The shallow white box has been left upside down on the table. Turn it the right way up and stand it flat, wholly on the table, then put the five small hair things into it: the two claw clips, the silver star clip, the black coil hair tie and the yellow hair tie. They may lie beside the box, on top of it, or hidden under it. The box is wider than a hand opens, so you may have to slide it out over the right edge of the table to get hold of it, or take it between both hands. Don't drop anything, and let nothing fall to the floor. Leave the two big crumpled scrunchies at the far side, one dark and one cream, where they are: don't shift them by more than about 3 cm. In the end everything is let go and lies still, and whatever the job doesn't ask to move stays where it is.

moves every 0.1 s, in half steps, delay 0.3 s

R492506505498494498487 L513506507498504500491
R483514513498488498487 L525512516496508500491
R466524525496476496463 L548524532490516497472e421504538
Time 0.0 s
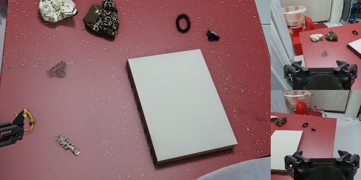C560 R630664341473560575594501533103e634623195 L458660331516558580598502479102e470615182

R455534535492468493470e613494567 L563534541486520497477e393504560
R440546545489456493460e648492608 L582542553484526495460
R430558551485446491460 L596548560482530495467
R427566556476442498460 L600550558482532495460e360494642
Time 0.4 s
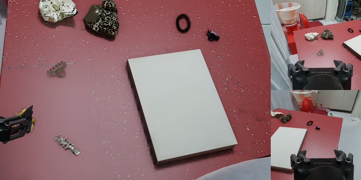C560 R625668345466563570590499544075e644624202 L465663336522562575596500472082e459616189

R429568559468442503460 L602554550483534493461
R445568558463446505472e586476735 L601562536483534493460
R454564553461452507487e535492723 L602562530483534491475e436496651
R466556547465460507500 L605562516485536489491e461506637
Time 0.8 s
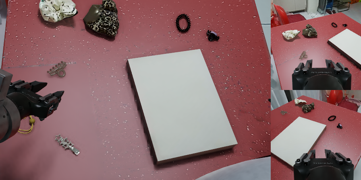C560 R610677353447570549571504570028e669623226 L483671347538568563589492455040e437618209

R466548547467466509500 L602562510487536489500
R469538540473474508500 L596558500489532487500
R473530534479480506500e461500615 L588550499491528487500e518534584
R482520525486486505500e475486586 L570542498493522489500e512520573
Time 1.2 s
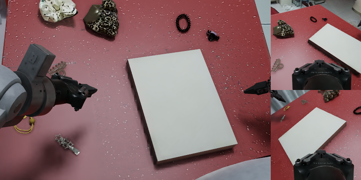C560 R597691362432573503538532587000e676624272 L509684353559570540571478433000e423619241

R493518517488490501500 L556534498493518491500
R497508508494496500500 L538526499494512496500
R498504504 L526518502498508496500
Re511480511 L512510501e498494522
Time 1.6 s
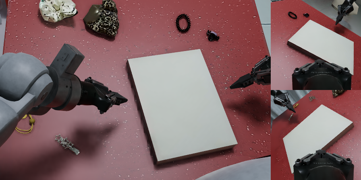C560 R592697366429569485524544586000e669626292 L525692353571566525556469423000e426626256

Re511480511 L504506500e493490515
R508502501 L496502502
hold
hold
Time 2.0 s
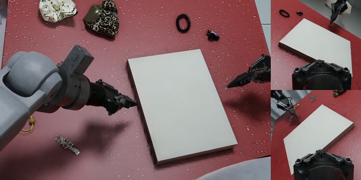C560 R591698367429568482523547585000e668624296 L532696352575564518549466420000e428628262

hold
R500518500 L500518502
R498536500 L504536502
R492550497 L506548500
R488552495e487504515 L508548501e509508517
R486536495e495496516 L510536503e504502520
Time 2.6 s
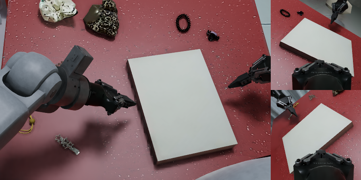C560 R591699368430569482523546586000e669623297 L532698353574564519549466420000e428628263

R489522493 L510522503
R484506497 L516508505
R480502494 L518502505
R484500495 L512502503
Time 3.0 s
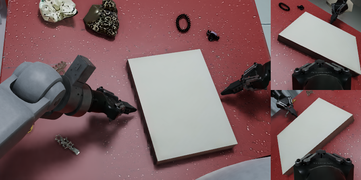C560 R590708367430569482523547585000e667624299 L534706353574564518549466420000e430630265

R490500495e501494508 Le497494510
R494502498e501492508 Le495494510
hold
hold
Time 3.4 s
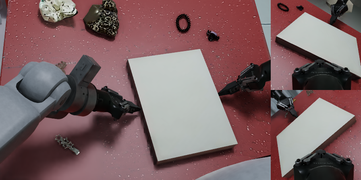C560 R587708367430569482523546585000e666625299 L536706354574564518549466420000e431631266

hold
hold
R500498500 L500498500
R498498500 L502498500
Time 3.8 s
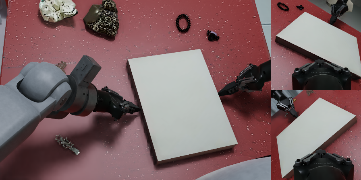C560 R587708366430569482523547585000e667624299 L536706354574564518549466420000e431630267

R496496500 L506496500
R492496497 L508496501e495490516
R490480497500498504500e509482507 L512480501500502498500e491484515
R488466497e513476507 L512464501502502494500
R490446497508494507500 L516440501511506491500
R486434495513492511500 L516428499519510489500
R482426495523488514500 L516422497527514492500
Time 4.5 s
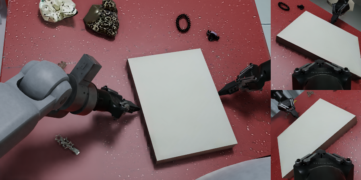C560 R587706366429568482523547585000e668622299 L536705354574565519550466420000e429628269

R481426490529486516500 L518422495533518495500
R481430488531484516500 L519426493536520497500
R479438486531484514500 L519430491536520497500
R477446486533484513500 L517436491534520497500
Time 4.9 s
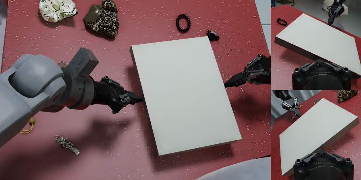C560 R586694367426566486516537592000e673617296 L536693355577560523544477413000e425623267

R475450482533484513500 L517440493534522497500
R475452480531482512500 L515446493534522497500
R473454480531482510500 L512446495534520497500
R473456482533484511500 L512446495536520499500
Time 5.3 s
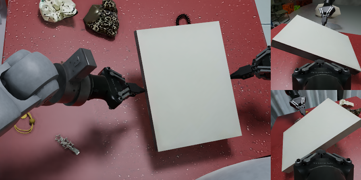C560 R586683367422563495505515599000e679613290 L535683355579554527532501405000e421617265

R472456480533482511500 L513448493536522499500
R472460480533482509500 L511450491534522499500
R469460482533484509500 L509450493534520499500
R472462478534484507500 L508452495536520501500
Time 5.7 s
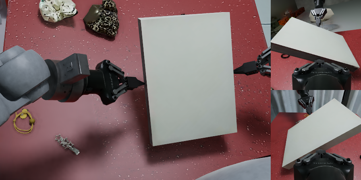C560 R584675366419559502495490599000e682609285 L534675355582549529519525405000e418612264

R472464478534482507500 L509456493536520501500
R470464478534482507500 L507458492534520501500e499498490
R470466480534484505500 L507460492534520501500e499500490
R470470478534484503500 L506464494534520503500
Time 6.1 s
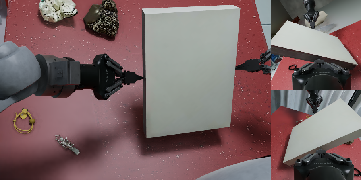C560 R582669364418556509486466593000e685605281 L532668355584545529505548413000e416608262

R468470477536482503500 L504468494534520503500
R468472477536482503500e503502482 L502468494536518503500
R466472477534482503500e501506482 L502472494536518503500
R468478479534482503500 L503478490534518505500
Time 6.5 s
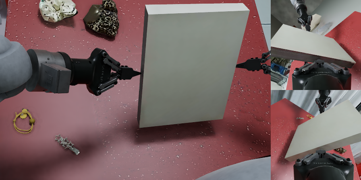C560 R581665363417554514479447582000e687602277 L530664354586543529493566425000e415607261

R467478481536482501500 L503478492534518505500
R468482479534482501500 L503482492534518505500
R468482479534480501500 L500484494532516503500
R468486479534480499500 L501488492532516503500
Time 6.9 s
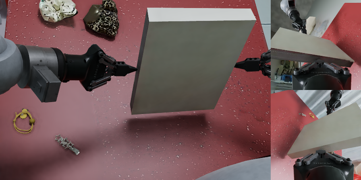C560 R578662361417552519469428563000e688601274 L528661354587541529480582446000e414604260

R467488481534482499500 L501492492532516505500
R467490481532480499500 L503496490532514505500
R469494482532480499500 L503496490532514505500
R467496485534480499500 L503500490532514506500
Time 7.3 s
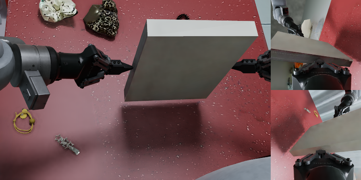C560 R575662359417550523459416535000e688601272 L525660353588539528468591473000e414604258

R467498481532480499500 L501500492532514506500e496488504
R467500483530480498500 L503504492530514504500e496486506
R467502485530478498500 L503508492530514506500
R467504485532478499500e497506512 L504510494532512506500
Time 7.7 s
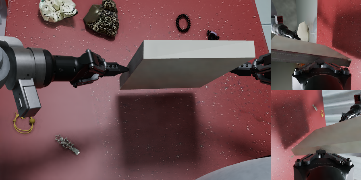C560 R573664358417550525451413508000e688602271 L523662352588538529460592499000e414604257

R471506488532480499500e499500512 L507508492532512506500
R473512484530478496500 L509510487530514506500
R475512488530480496500 L509512487530514506500
R473512492530480498500 L509516491530512506500
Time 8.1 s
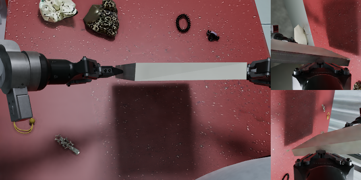C560 R571667357416549525446418480000e687604271 L520667352587539531453585523000e413602257

R473516490530478498500 L511520491528514506500
R475518490530480496500 L513520491528514506500
R475518490530480496500e493512511 L513518493529514508500
R475520488530478496500 L513518491529514508500
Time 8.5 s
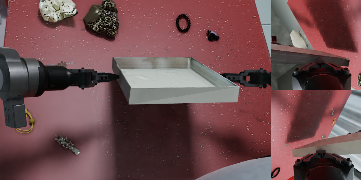C560 R569673356416549524446430454000e686606272 L518672351586540532449574545000e414602257

R475522490530478496500 L515520491529514508500
R477520492530478496500 L517524491529514508500
R477522490530478496500 L517524489529516508500
R477524492530476496500 L519526489527516510500
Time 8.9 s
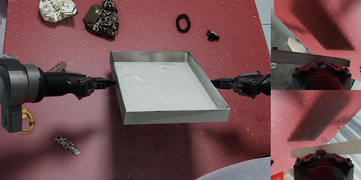C560 R568680355416549524450447432000e685608274 L517679351585541532448557564000e414605257

R475526490530476496500 L519526493527516510500
R477528492530478496500 L520528496529516510500
R477534490528476496500 L521532494529516510500
R477542490528476496500 L523540494527516510500
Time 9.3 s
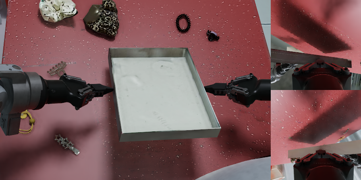C560 R568687355416550522458468415000e684611276 L516687350584544533450536579000e416608257

R479542492526478498500 L522540496525514510500
R477526488516484501500 L520524496518510503500
R477520492508490503500 L522516496510506501500
R477518492508492503500 L522516498508506503500
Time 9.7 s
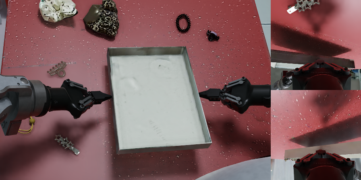C560 R569697355417551520470490405000e681615278 L516697350581547533456514589000e418612258

R477518492508492503500 L524514496508506503500
R477512492506494502500 L524508498508504501500
R477508490504494504500 L524502496506504498500
R475502492504496506500 L525500494
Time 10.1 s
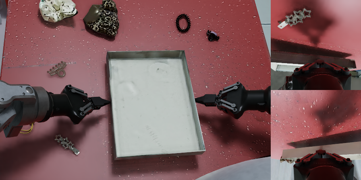C560 R569704355417552519476498403000e679618279 L515704350580550534458505591000e419615259

R475502492502496504500 L525500494
R475502490 L525498494500502496500
R475500490500496506500 L526498496
R475500492500496506500 L526498496502502496500
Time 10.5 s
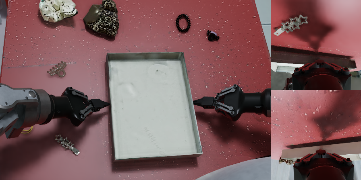C560 R568707355417552519478500403000e678620279 L515707351579551535459501591000e420617259

R475500492502496506500 L527496494
R475492490502496506500e497500510 L525492494
R475490490e499498510 L527490492
R477486490 L527490490
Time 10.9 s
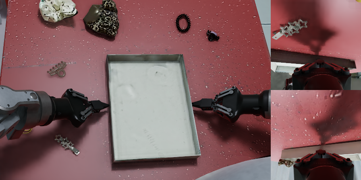C560 R568710355417552519478500402000e677621280 L515710351578552535458501591000e421618260

R477486492 L527490490
R477486492 L527490490
R477486492 L527490490
R477486492 L527490490
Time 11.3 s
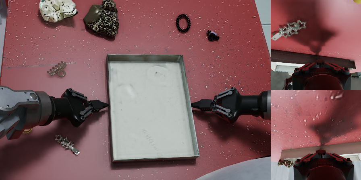C560 R568710355417552519478500402000e677621281 L515710351578552536458500591000e421618260

R477486492 L527490490
R477486492 L527490490
R477486492 L527490490
R477486492 L527490490
R477486492 L527490490
R482486495 L521492492
R490488495 L513492493
R502490500 L500492496
R516492505 L488492499
R513476507498502502500 L488476503496498500500
R509464509494506500500 L490464505494496504500
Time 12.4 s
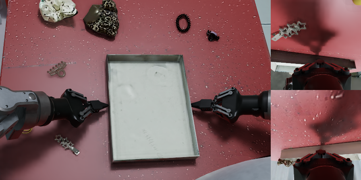C560 R568710355416551518479500402000e677621281 L515710351578551535459501591000e421618260

R503442512484514501500 L490440501486488505500
R505432518474522502500 L478432494473480506500
R512444531461532505500 L451448484461470509500
R517464541451540506500 L432472477451460512500
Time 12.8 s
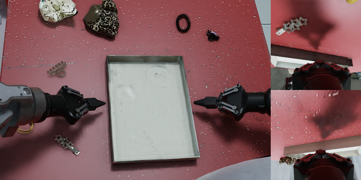C560 R570706355416551518478497403000e679618280 L513706351578552534458504591000e419615259

R520482546447544506500 L418492469449456514500
R520486550447546506500 L418496471451454514500
R516492549447546506500 L420504474451452516500
R518496550447546506500 L423502478453450516500
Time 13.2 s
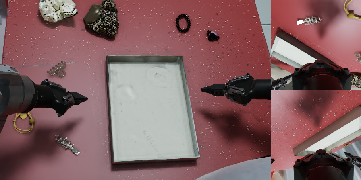C560 R573696361419555522453463419000e681615280 L500697348564569534434527570000e412598256

R520496552447546506500 L435500483459448517517
R520498552449546506500e488508527 L439498487462446519517
R518496554451548508500e489500533 L453498488464444521537
R522502550449548506500 L462498493468442524527
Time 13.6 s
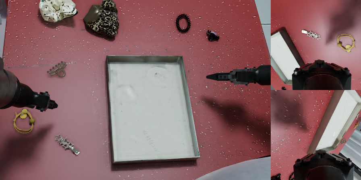C560 R576695369424560525436438454000e679617281 L485697343546585526413537533000e410590255

R520504548449548506514 L472498494472440524537
R520500552451550508507 L474498494474442524524
R522498554453552508511e487498533 L482498495478454518527
R522500552455554507506e487498533 L484500499483462515516
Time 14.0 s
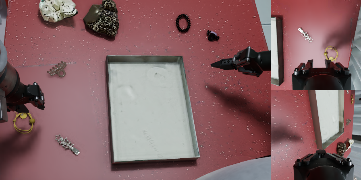C560 R580694380430567525434426512001e676619287 L474697340519597515405522479040e412596258

R522502550455554507515 L486500501487472511515e509516533
R518502546453554508511 L492500499491482507508e504498528
R522498550455556509517 L492500501498492506505
R520498552457556507512
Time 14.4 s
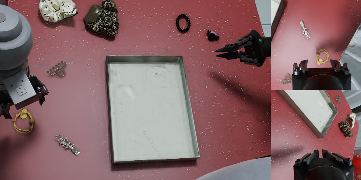C560 R584694389435572527449434555011e674619292 L470697340504600504414506450069e415606264

R520498550457558507518
R518498550459558509512 Le495482510
R518498548461554509516e461522531 Le493478511
R517498543461552507510e457520535
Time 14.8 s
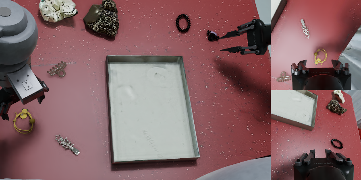C560 R589695400443578526488460591032e668622299 L469697340500600501418501443076e416605267

R509496539467544507512
R507496533475534506507
R508498523482524503507
R505498514488516503500 Le495482508
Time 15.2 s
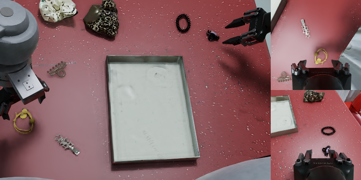C560 R593695409449583524526488596049e661626305 L469697340500600501418501443076e415603269

R499498508494508502500 Le495482508
hold
hold
hold
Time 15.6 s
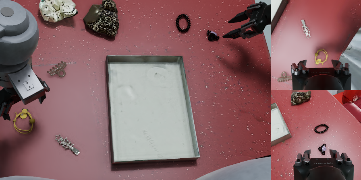C560 R595695413451584522541499591057e658626309 L469697340500600501418501443076e415602269

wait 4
R493512508 L496512498498498500500
R487524515500498500500 L492526493
R480544523500496498500 L489546491498498502500
R482556527 L489558487498498502500
R489556515 L495554490
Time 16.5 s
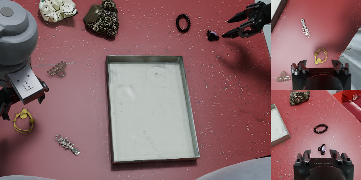C560 R594697414451584522541500591057e656626310 L469698340500600501418501442076e415601270

R498550504 L494544494
R504536500 L498532498
R500530498 L498524496
R500516498500500498493 L498514498500500502493e499496508
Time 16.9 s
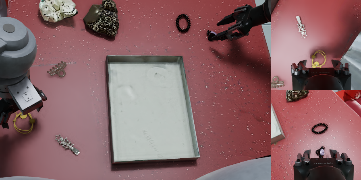C560 R591706418451585521539500592057e649628315 L467708339500600500419500442076e415603270

R500508498500498498493 L498508498500500502493e499492508
R500502498500498500486 L496502500500500500486
R500500500500500500486 L498502500500500500486
R500500500500500500486 L498502500500500500486
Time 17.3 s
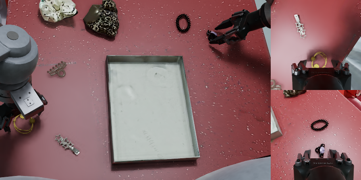C560 R591711418452585521540500592054e648629315 L468711338499600500419500441073e416605270

R500500500500500500486 L498500500500500500486
R500500500500500500486 L498500500500500500486
R500500500500500500486 L498500500500500502486
R500500500500500500486 L498502500500500502486
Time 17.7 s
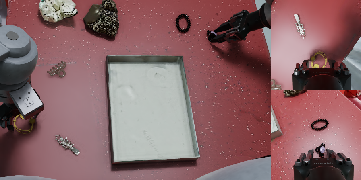C560 R591711418452585521539500592038e648629315 L467712339500600500419500441058e416604271

R500500500500500500486 L500502500500500500493
R500500500500500500493 L500502500500500500493
R500500500500500500493 L500502498500500500493
R500500500500500500493
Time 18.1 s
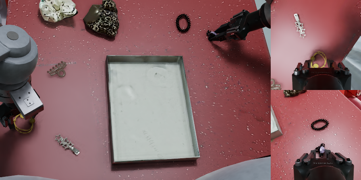C560 R591711418452585521539500592026e648629315 L467711339499600500419500441049e416604271

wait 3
L498484498
L498464498
L517434507
L537416515
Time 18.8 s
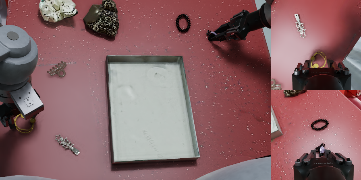C560 R591711418452585521539500592026e648629315 L467711338499600500419500441049e416604271

L584436525
L618466529
L640490527
L630498528e561550593
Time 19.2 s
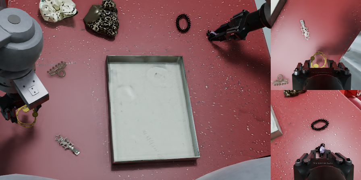C560 R591711418452585521539500592026e648629315 L472699339498600500420499440049e416603273

L628502528e564530601
L624502530
L620506529
L616508527e579500598
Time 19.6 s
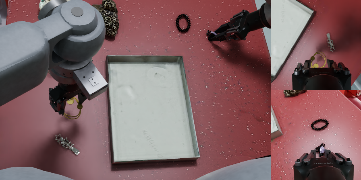C560 R591711418452585521539500592026e648629315 L495697343500600500419500441049e425613286

L596516526e572496582
L582524523
L543542511
L517552507
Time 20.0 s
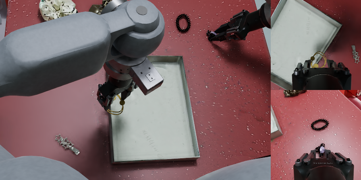C560 R591711418452585521539500592026e648629315 L521698348500600500419500441049e440617306

L496548502e505482518
L500532498e504470526
L495510510500500502522
L498502504500500502522
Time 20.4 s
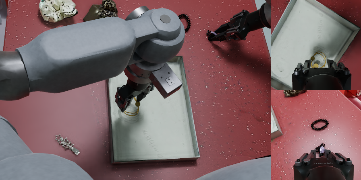C560 R591711418452585521539500592026e648629315 L531705351500600501419500441049e449619312

L502498504500500500517e501480514
L502498502500500500505e499482512
L498496506
hold
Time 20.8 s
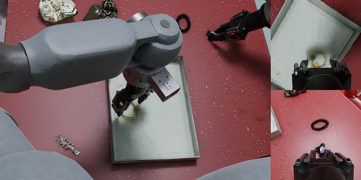C560 R591711418452585521539500592026e648629315 L532710351499600500419499441067e450615316

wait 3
R500482500 L500480502
R500464500500498500490 L500462502
R487438489502492500490 L483438515500496498500
R474422476502488500490 L462426525500494498500e463430509
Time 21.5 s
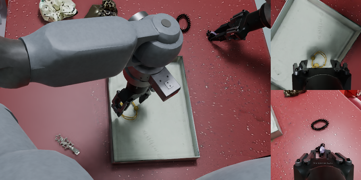C560 R591710418452585521539500592026e648629315 L531709351499600500419499441069e449612317

R440442445502484500490 L424448548502492500500e450424498
R416468423502482500490 L399474562504492500500
R399498402500482500490 L379498561500488502507
R401504404500482500490 L382500567500488500507
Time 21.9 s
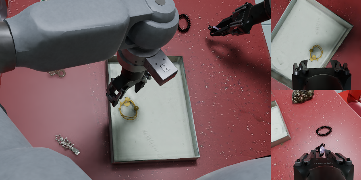C560 R589701415451585518536500593026e651627314 L527699353500600499421499439069e445606318

R405508406500482500490 L390500568500490500508e470468480
R407508410502484500490e484534473 L391500564500490500500e475468486
R416516421502486502490e478536474 L407500555500492500500
R425520432500488504490 L420502544500492500500
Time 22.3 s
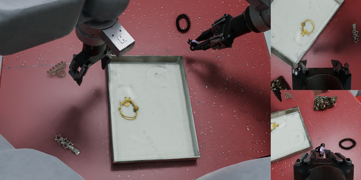C560 R571698399450585513525500597026e653630309 L506696366499600500424500434075e435598312

R461536463500492500490 L447502530
R479550480 L462500523500496500500
R496546494 L485498513
R498536496 L498498506e501482508
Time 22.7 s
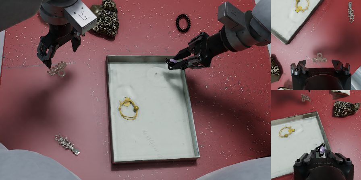C560 R555701384448585509516499599026e650636305 L487696376499600500428499431078e431594310

R500516500500500500522 L504498500e501480508
R500506498500500500522
R498500498500500500518 L504500500
R498500500500500500505 L506500500
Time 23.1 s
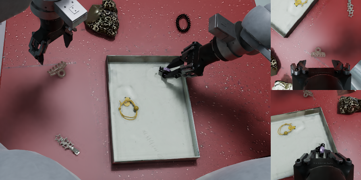C560 R553708381448585508514499599026e648638303 L482696379499600500429499429078e431592310

L506500500
Re494508494 L504500500
Re494508494 L504500500
L504500500
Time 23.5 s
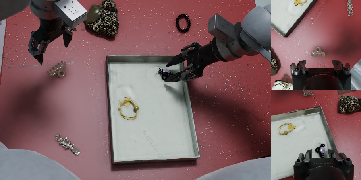C560 R553709381449585508514499599047e648638303 L482696379499600500429499429078e431591311

hold
hold
hold
hold
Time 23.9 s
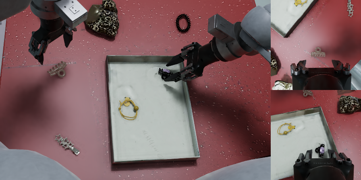C560 R553709382449585508514499599047e647639303 L482696379499600500429499429078e431591311

R500484500 L504512496
R500468500500504500500 L506524494
R511444519502510500500 L505544490
R519430534502512500500 L503558490
R541446571502516500515 L499552492
R554468601502520500515 L496542494
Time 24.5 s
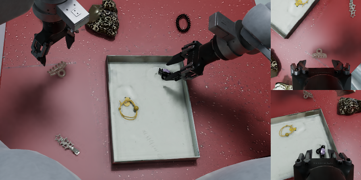C560 R552705381449585508516500599047e647639303 L484699379500600500429500430078e432592311

R565492613500522500522 L496528500
R559498611500520500514e469490540 L498524496
R558504605500518500518e467490540 L498514498500500500493
R551502596500518502512 L496508496500500500493
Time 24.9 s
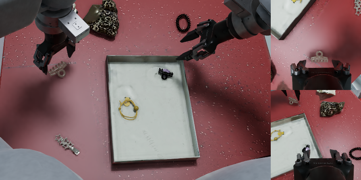C560 R559697393450585514526499597059e648636307 L484707379500600500429500429078e434595312

R546502580498516500513 L496504498500500502486
R539500567500512500508 L496504496500500502486
R526500548500508500507 L498504496500500500486
R519500536500508500500 L498502496498500500486
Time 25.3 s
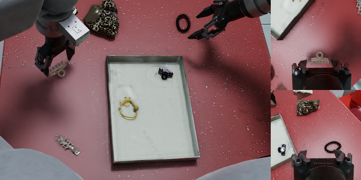C560 R570697414451585520538499593080e643633314 L484710378500600500429500429073e434596312

R509498519 L496502496498500500486
R503498508 L498502498500500500486
R502498504 L500502498500500500486
R502498504 L498502498500500500493
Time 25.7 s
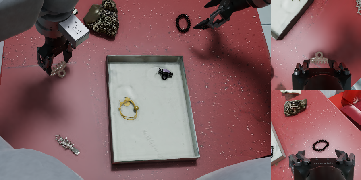C560 R576698424453585523544500590089e639630319 L484710378499600500429500429055e434596312

R500498504 L498502498500500502493
R500496504 L498502498500500502493
hold
hold
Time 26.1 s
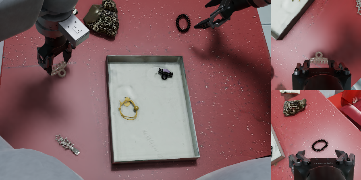C560 R577698424453585523544500590089e639630320 L484710378500600500429500429053e434596312

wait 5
R490510505 L498482498
R479520512 L498462498500496500490
R467538515 L526434502500490498490
R463552517 L554420502502486498490
R477556508 L601444496502486498490
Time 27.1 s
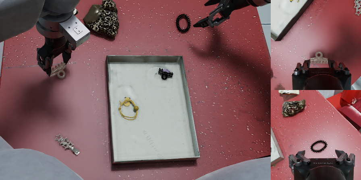C560 R576698425453585524545499589089e639630320 L484710377498600500429498430053e434596312

R492552499 L631474488502484498490
R504538498 L644496479500484498490
R500530496 L634504480500484498490
R500518496498498498493 L616514483500486498490
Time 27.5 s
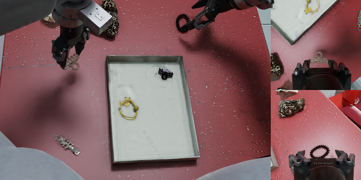C560 R569706429452585524544499590089e630631323 L492698377498600500437498422053e435593314

R500510496498500498493 L599518486500486498490
R498502498500500500486 L557536494500490500490
R498502498500500500486 L528548500e529514512
R500504498500500500486 L502544504e513506507
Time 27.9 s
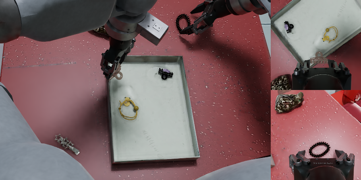C560 R570712428453585524544500590088e628631324 L520699373499600500446499416053e448598323

R500504498500500500486 L498530504
R500504498500500500486 L498512506500498498522
R500504498500498500486 L500504502500500498522
R500504496500498500486 L500498504500500500518
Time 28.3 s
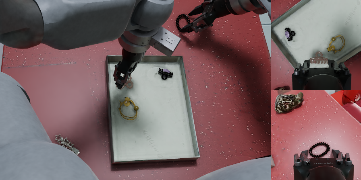C560 R570711429453585524544499590068e628631324 L528708372499600500450499414053e455602326

R502504496498500500486 L500498504500500500505
R502504496498500500486 L500498506
R502504496498500500493 L500498506
R500504496498500500493 L500496504
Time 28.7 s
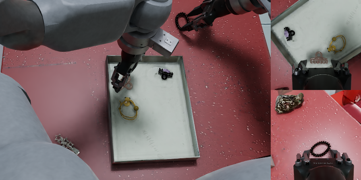C560 R570711429453585524544499590060e628631324 L528709372499600499450499414073e455603326

R500504496498500500493 L502496504
R500504496 L500496504
R500504496 L500496504
R500504496 L500496504
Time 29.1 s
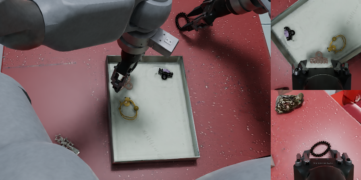C560 R570711429453585524544500590060e628631324 L528709372499600499450499414074e455603326

R500504496 L500496504
R500504496 L500496504
R500504498 L500498504
R500504498
R500504498
R500504498
R500504498
R500486494 L500480502500500498500
R501470492 L500462502498500496500
R496458470502490498490 L485442485495504490500
R490454447504484498490 L469434463491506485500
R483460414504476498490 L435454435489506483493
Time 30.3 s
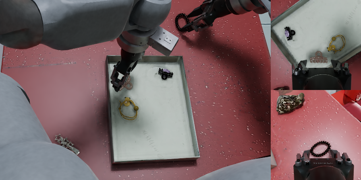C560 R570710427453585522544501590060e629631323 L528707372500600499450499414074e453602325

R478464396502472498490 L425478414489508481493e398472420
R477474386502472498490 L412500397487508481486e399476404
R473482380504472500490 L414504395487508481489
R474492374502472502490 L417504401487508483486
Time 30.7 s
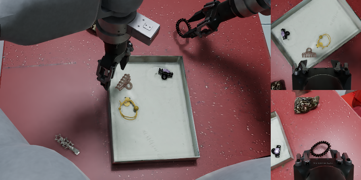C560 R567703414452586516533501594060e638633317 L518696363510599493447499415071e440596317

R474494374502474502490 L423504406489508485491
R474494376502474502490e537514441 L436504423491506487490
R474494372502472502490e532512444 L445504433491504489494
R477498388502476502490 L465502455495502492495
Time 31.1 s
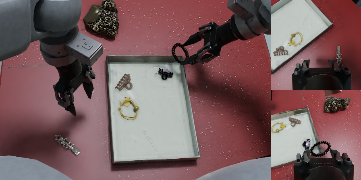C560 R562701389449586507515500599060e648636306 L500696344523596483442500419055e422591297

R482504402502480500490 L474504468496500496500
R487526437502486500490 L491502481
R492544469502492502490 L499502490
R499542492 L502502494
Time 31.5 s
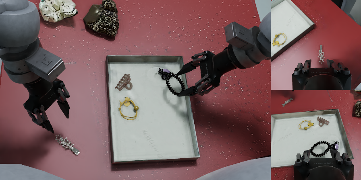C560 R557701368448585500500500600060e654638297 L490696334528594479440500420048e416588285

R498532498 L500502496
R498512504502500500523 L500502496
R498502502502500500523 L500502496
R498496504502500500518 L500502496
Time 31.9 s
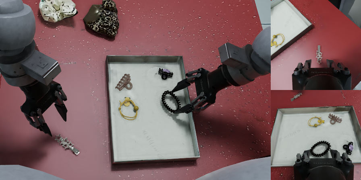C560 R556708358448585496493500600060e655639292 L489696332529593478440500420047e415588284

R498496504502500500505 L500502496
R498496504
R498496504
R498496504
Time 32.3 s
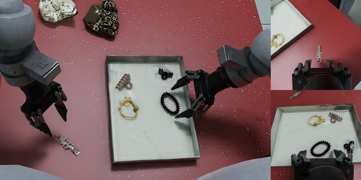C560 R556710358448585496494500600081e655640292 L489696332529593478440500420047e415588284

R498496504
R498496504
R498496502
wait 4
R502480502 L509510493
R502462502500502500500 L515520487500498500500
R520432504500508498500 L524540480500496500500
R538414505500512496500 L526552480500496500500
R571420510500516494500 L515550483
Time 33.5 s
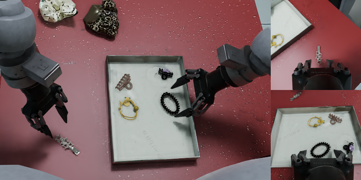C560 R555708359448585497494500600081e655639292 L490698331529593478441500420047e415588284

R596436510501518492500 L504542496
R596458508501518492500 L498532506
R578468504500516494500 L498524502
R554482500498510496500 L498512504500500500493
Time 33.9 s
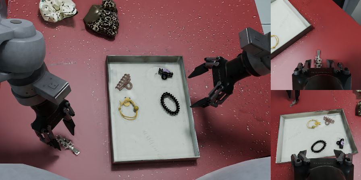C560 R562694359450586500502500600081e661635291 L494706327530593478442500418047e416591285

R540488501498506496500 L500506502500500500493
R520494498e513488493 L500502502500500500486
R508498499 L498502500500500500486
L498502500500500500486
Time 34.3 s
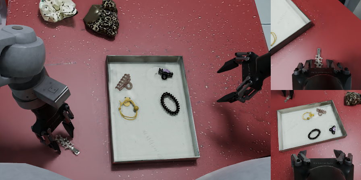C560 R579688361454589506512500599081e670628286 L493710327530593478443500418045e417593287

Re506494498 L498502500500500500486
Re508490501 L496502500500500500486
Re510486503 L496502500500500500486
Re510486503 L498502500500500500488
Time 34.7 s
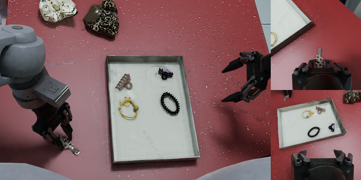C560 R581687361455589506513500599081e671628285 L494710328531593479443500418026e417593287

Re510486503 L498502500500500502493
Re510486503 L498502500500500502493
L498484500500500500493
L498464500
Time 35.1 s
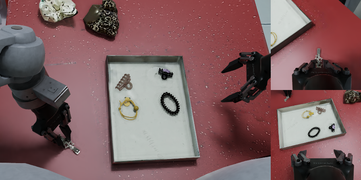C560 R581687361455589506513501599081e671628284 L494710328531593479443500418021e417593286

L519434508
L541414513
L587436519
L619468521
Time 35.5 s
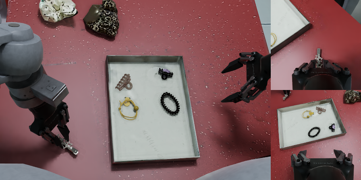C560 R581687361455589505514501599081e670629284 L493706327530593478443499418021e417592286

L635492515e552558574
L625502518e559564569
L607518514
L589524515
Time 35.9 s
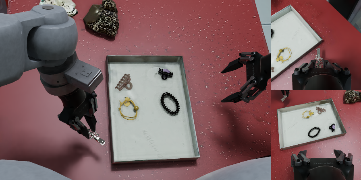C560 R581687361455589506514501599081e669629284 L511697330530593478443499418021e421594293

L547540512
L518552505
L498546502
L502532502
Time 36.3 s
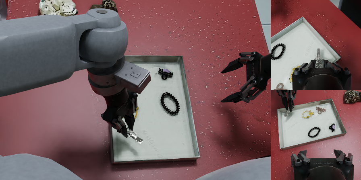C560 R581687361455589505514501599081e669630284 L531701332531593479443500418021e431604304

L502514504502500500522e506516496
L500504502500502500522e502512496
L502496502500500500517
L502496504502500500505
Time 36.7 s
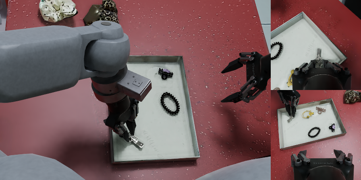C560 R581687361455589505514501599081e669630284 L532709332531593479443500418023e434607306

L504498502
L504498502
hold
hold
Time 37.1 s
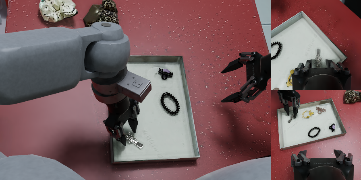C560 R581687361455589505514501599081e669630284 L532709332530593479443500418041e434609305

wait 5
L500484502500496500500
L500468502500494500500
L492442501500486502500
L488426501502480502500
L466426499502466500500
L446434494502454500500
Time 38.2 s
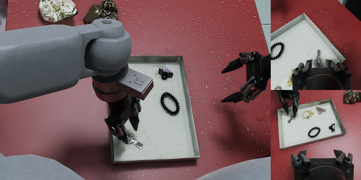C560 R581687361455589505514501599081e669630284 L532705333531593480446500416041e432607304

L434454493502452500500
L445464488500456498500e451476412
L451476490500464500500e463480429
L460480493500472500500
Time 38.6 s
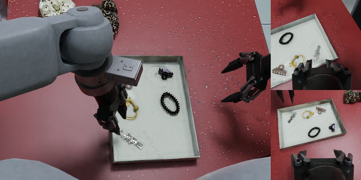C560 R581687361455589505514501599081e669630284 L523691334534594491471501404041e423600293

L474484494500480500500
L480490494500486500500
L492494495500494500500
L494500496
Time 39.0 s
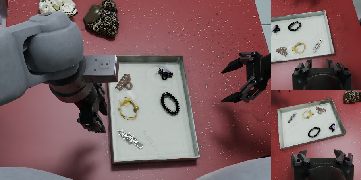C560 R581687361455589505514501599081e669630284 L514686334535594500495501400041e416596280

hold
hold
hold
hold
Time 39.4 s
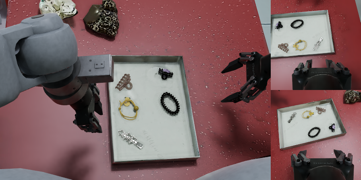C560 R581687361455589505514501599081e669630284 L512685333535594501500502400041e414594277

hold
hold
hold
hold
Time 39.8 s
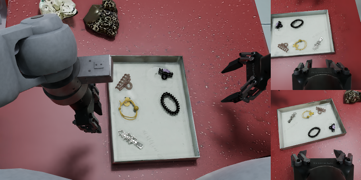C560 R581687361455589505514501599081e669630284 L512685333535594501500501400041e414594277

hold
hold
hold
hold
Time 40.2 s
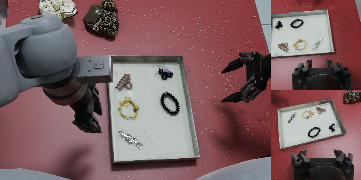C560 R581687361455589505514501599081e669630284 L512685333535594501500501400041e414594277

hold
hold
hold
hold
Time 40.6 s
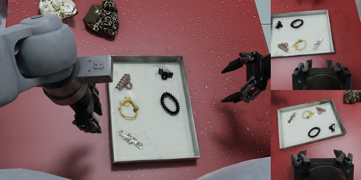C560 R581687361455589505514501599081e669630284 L512685333535594501500501400041e414594277

done
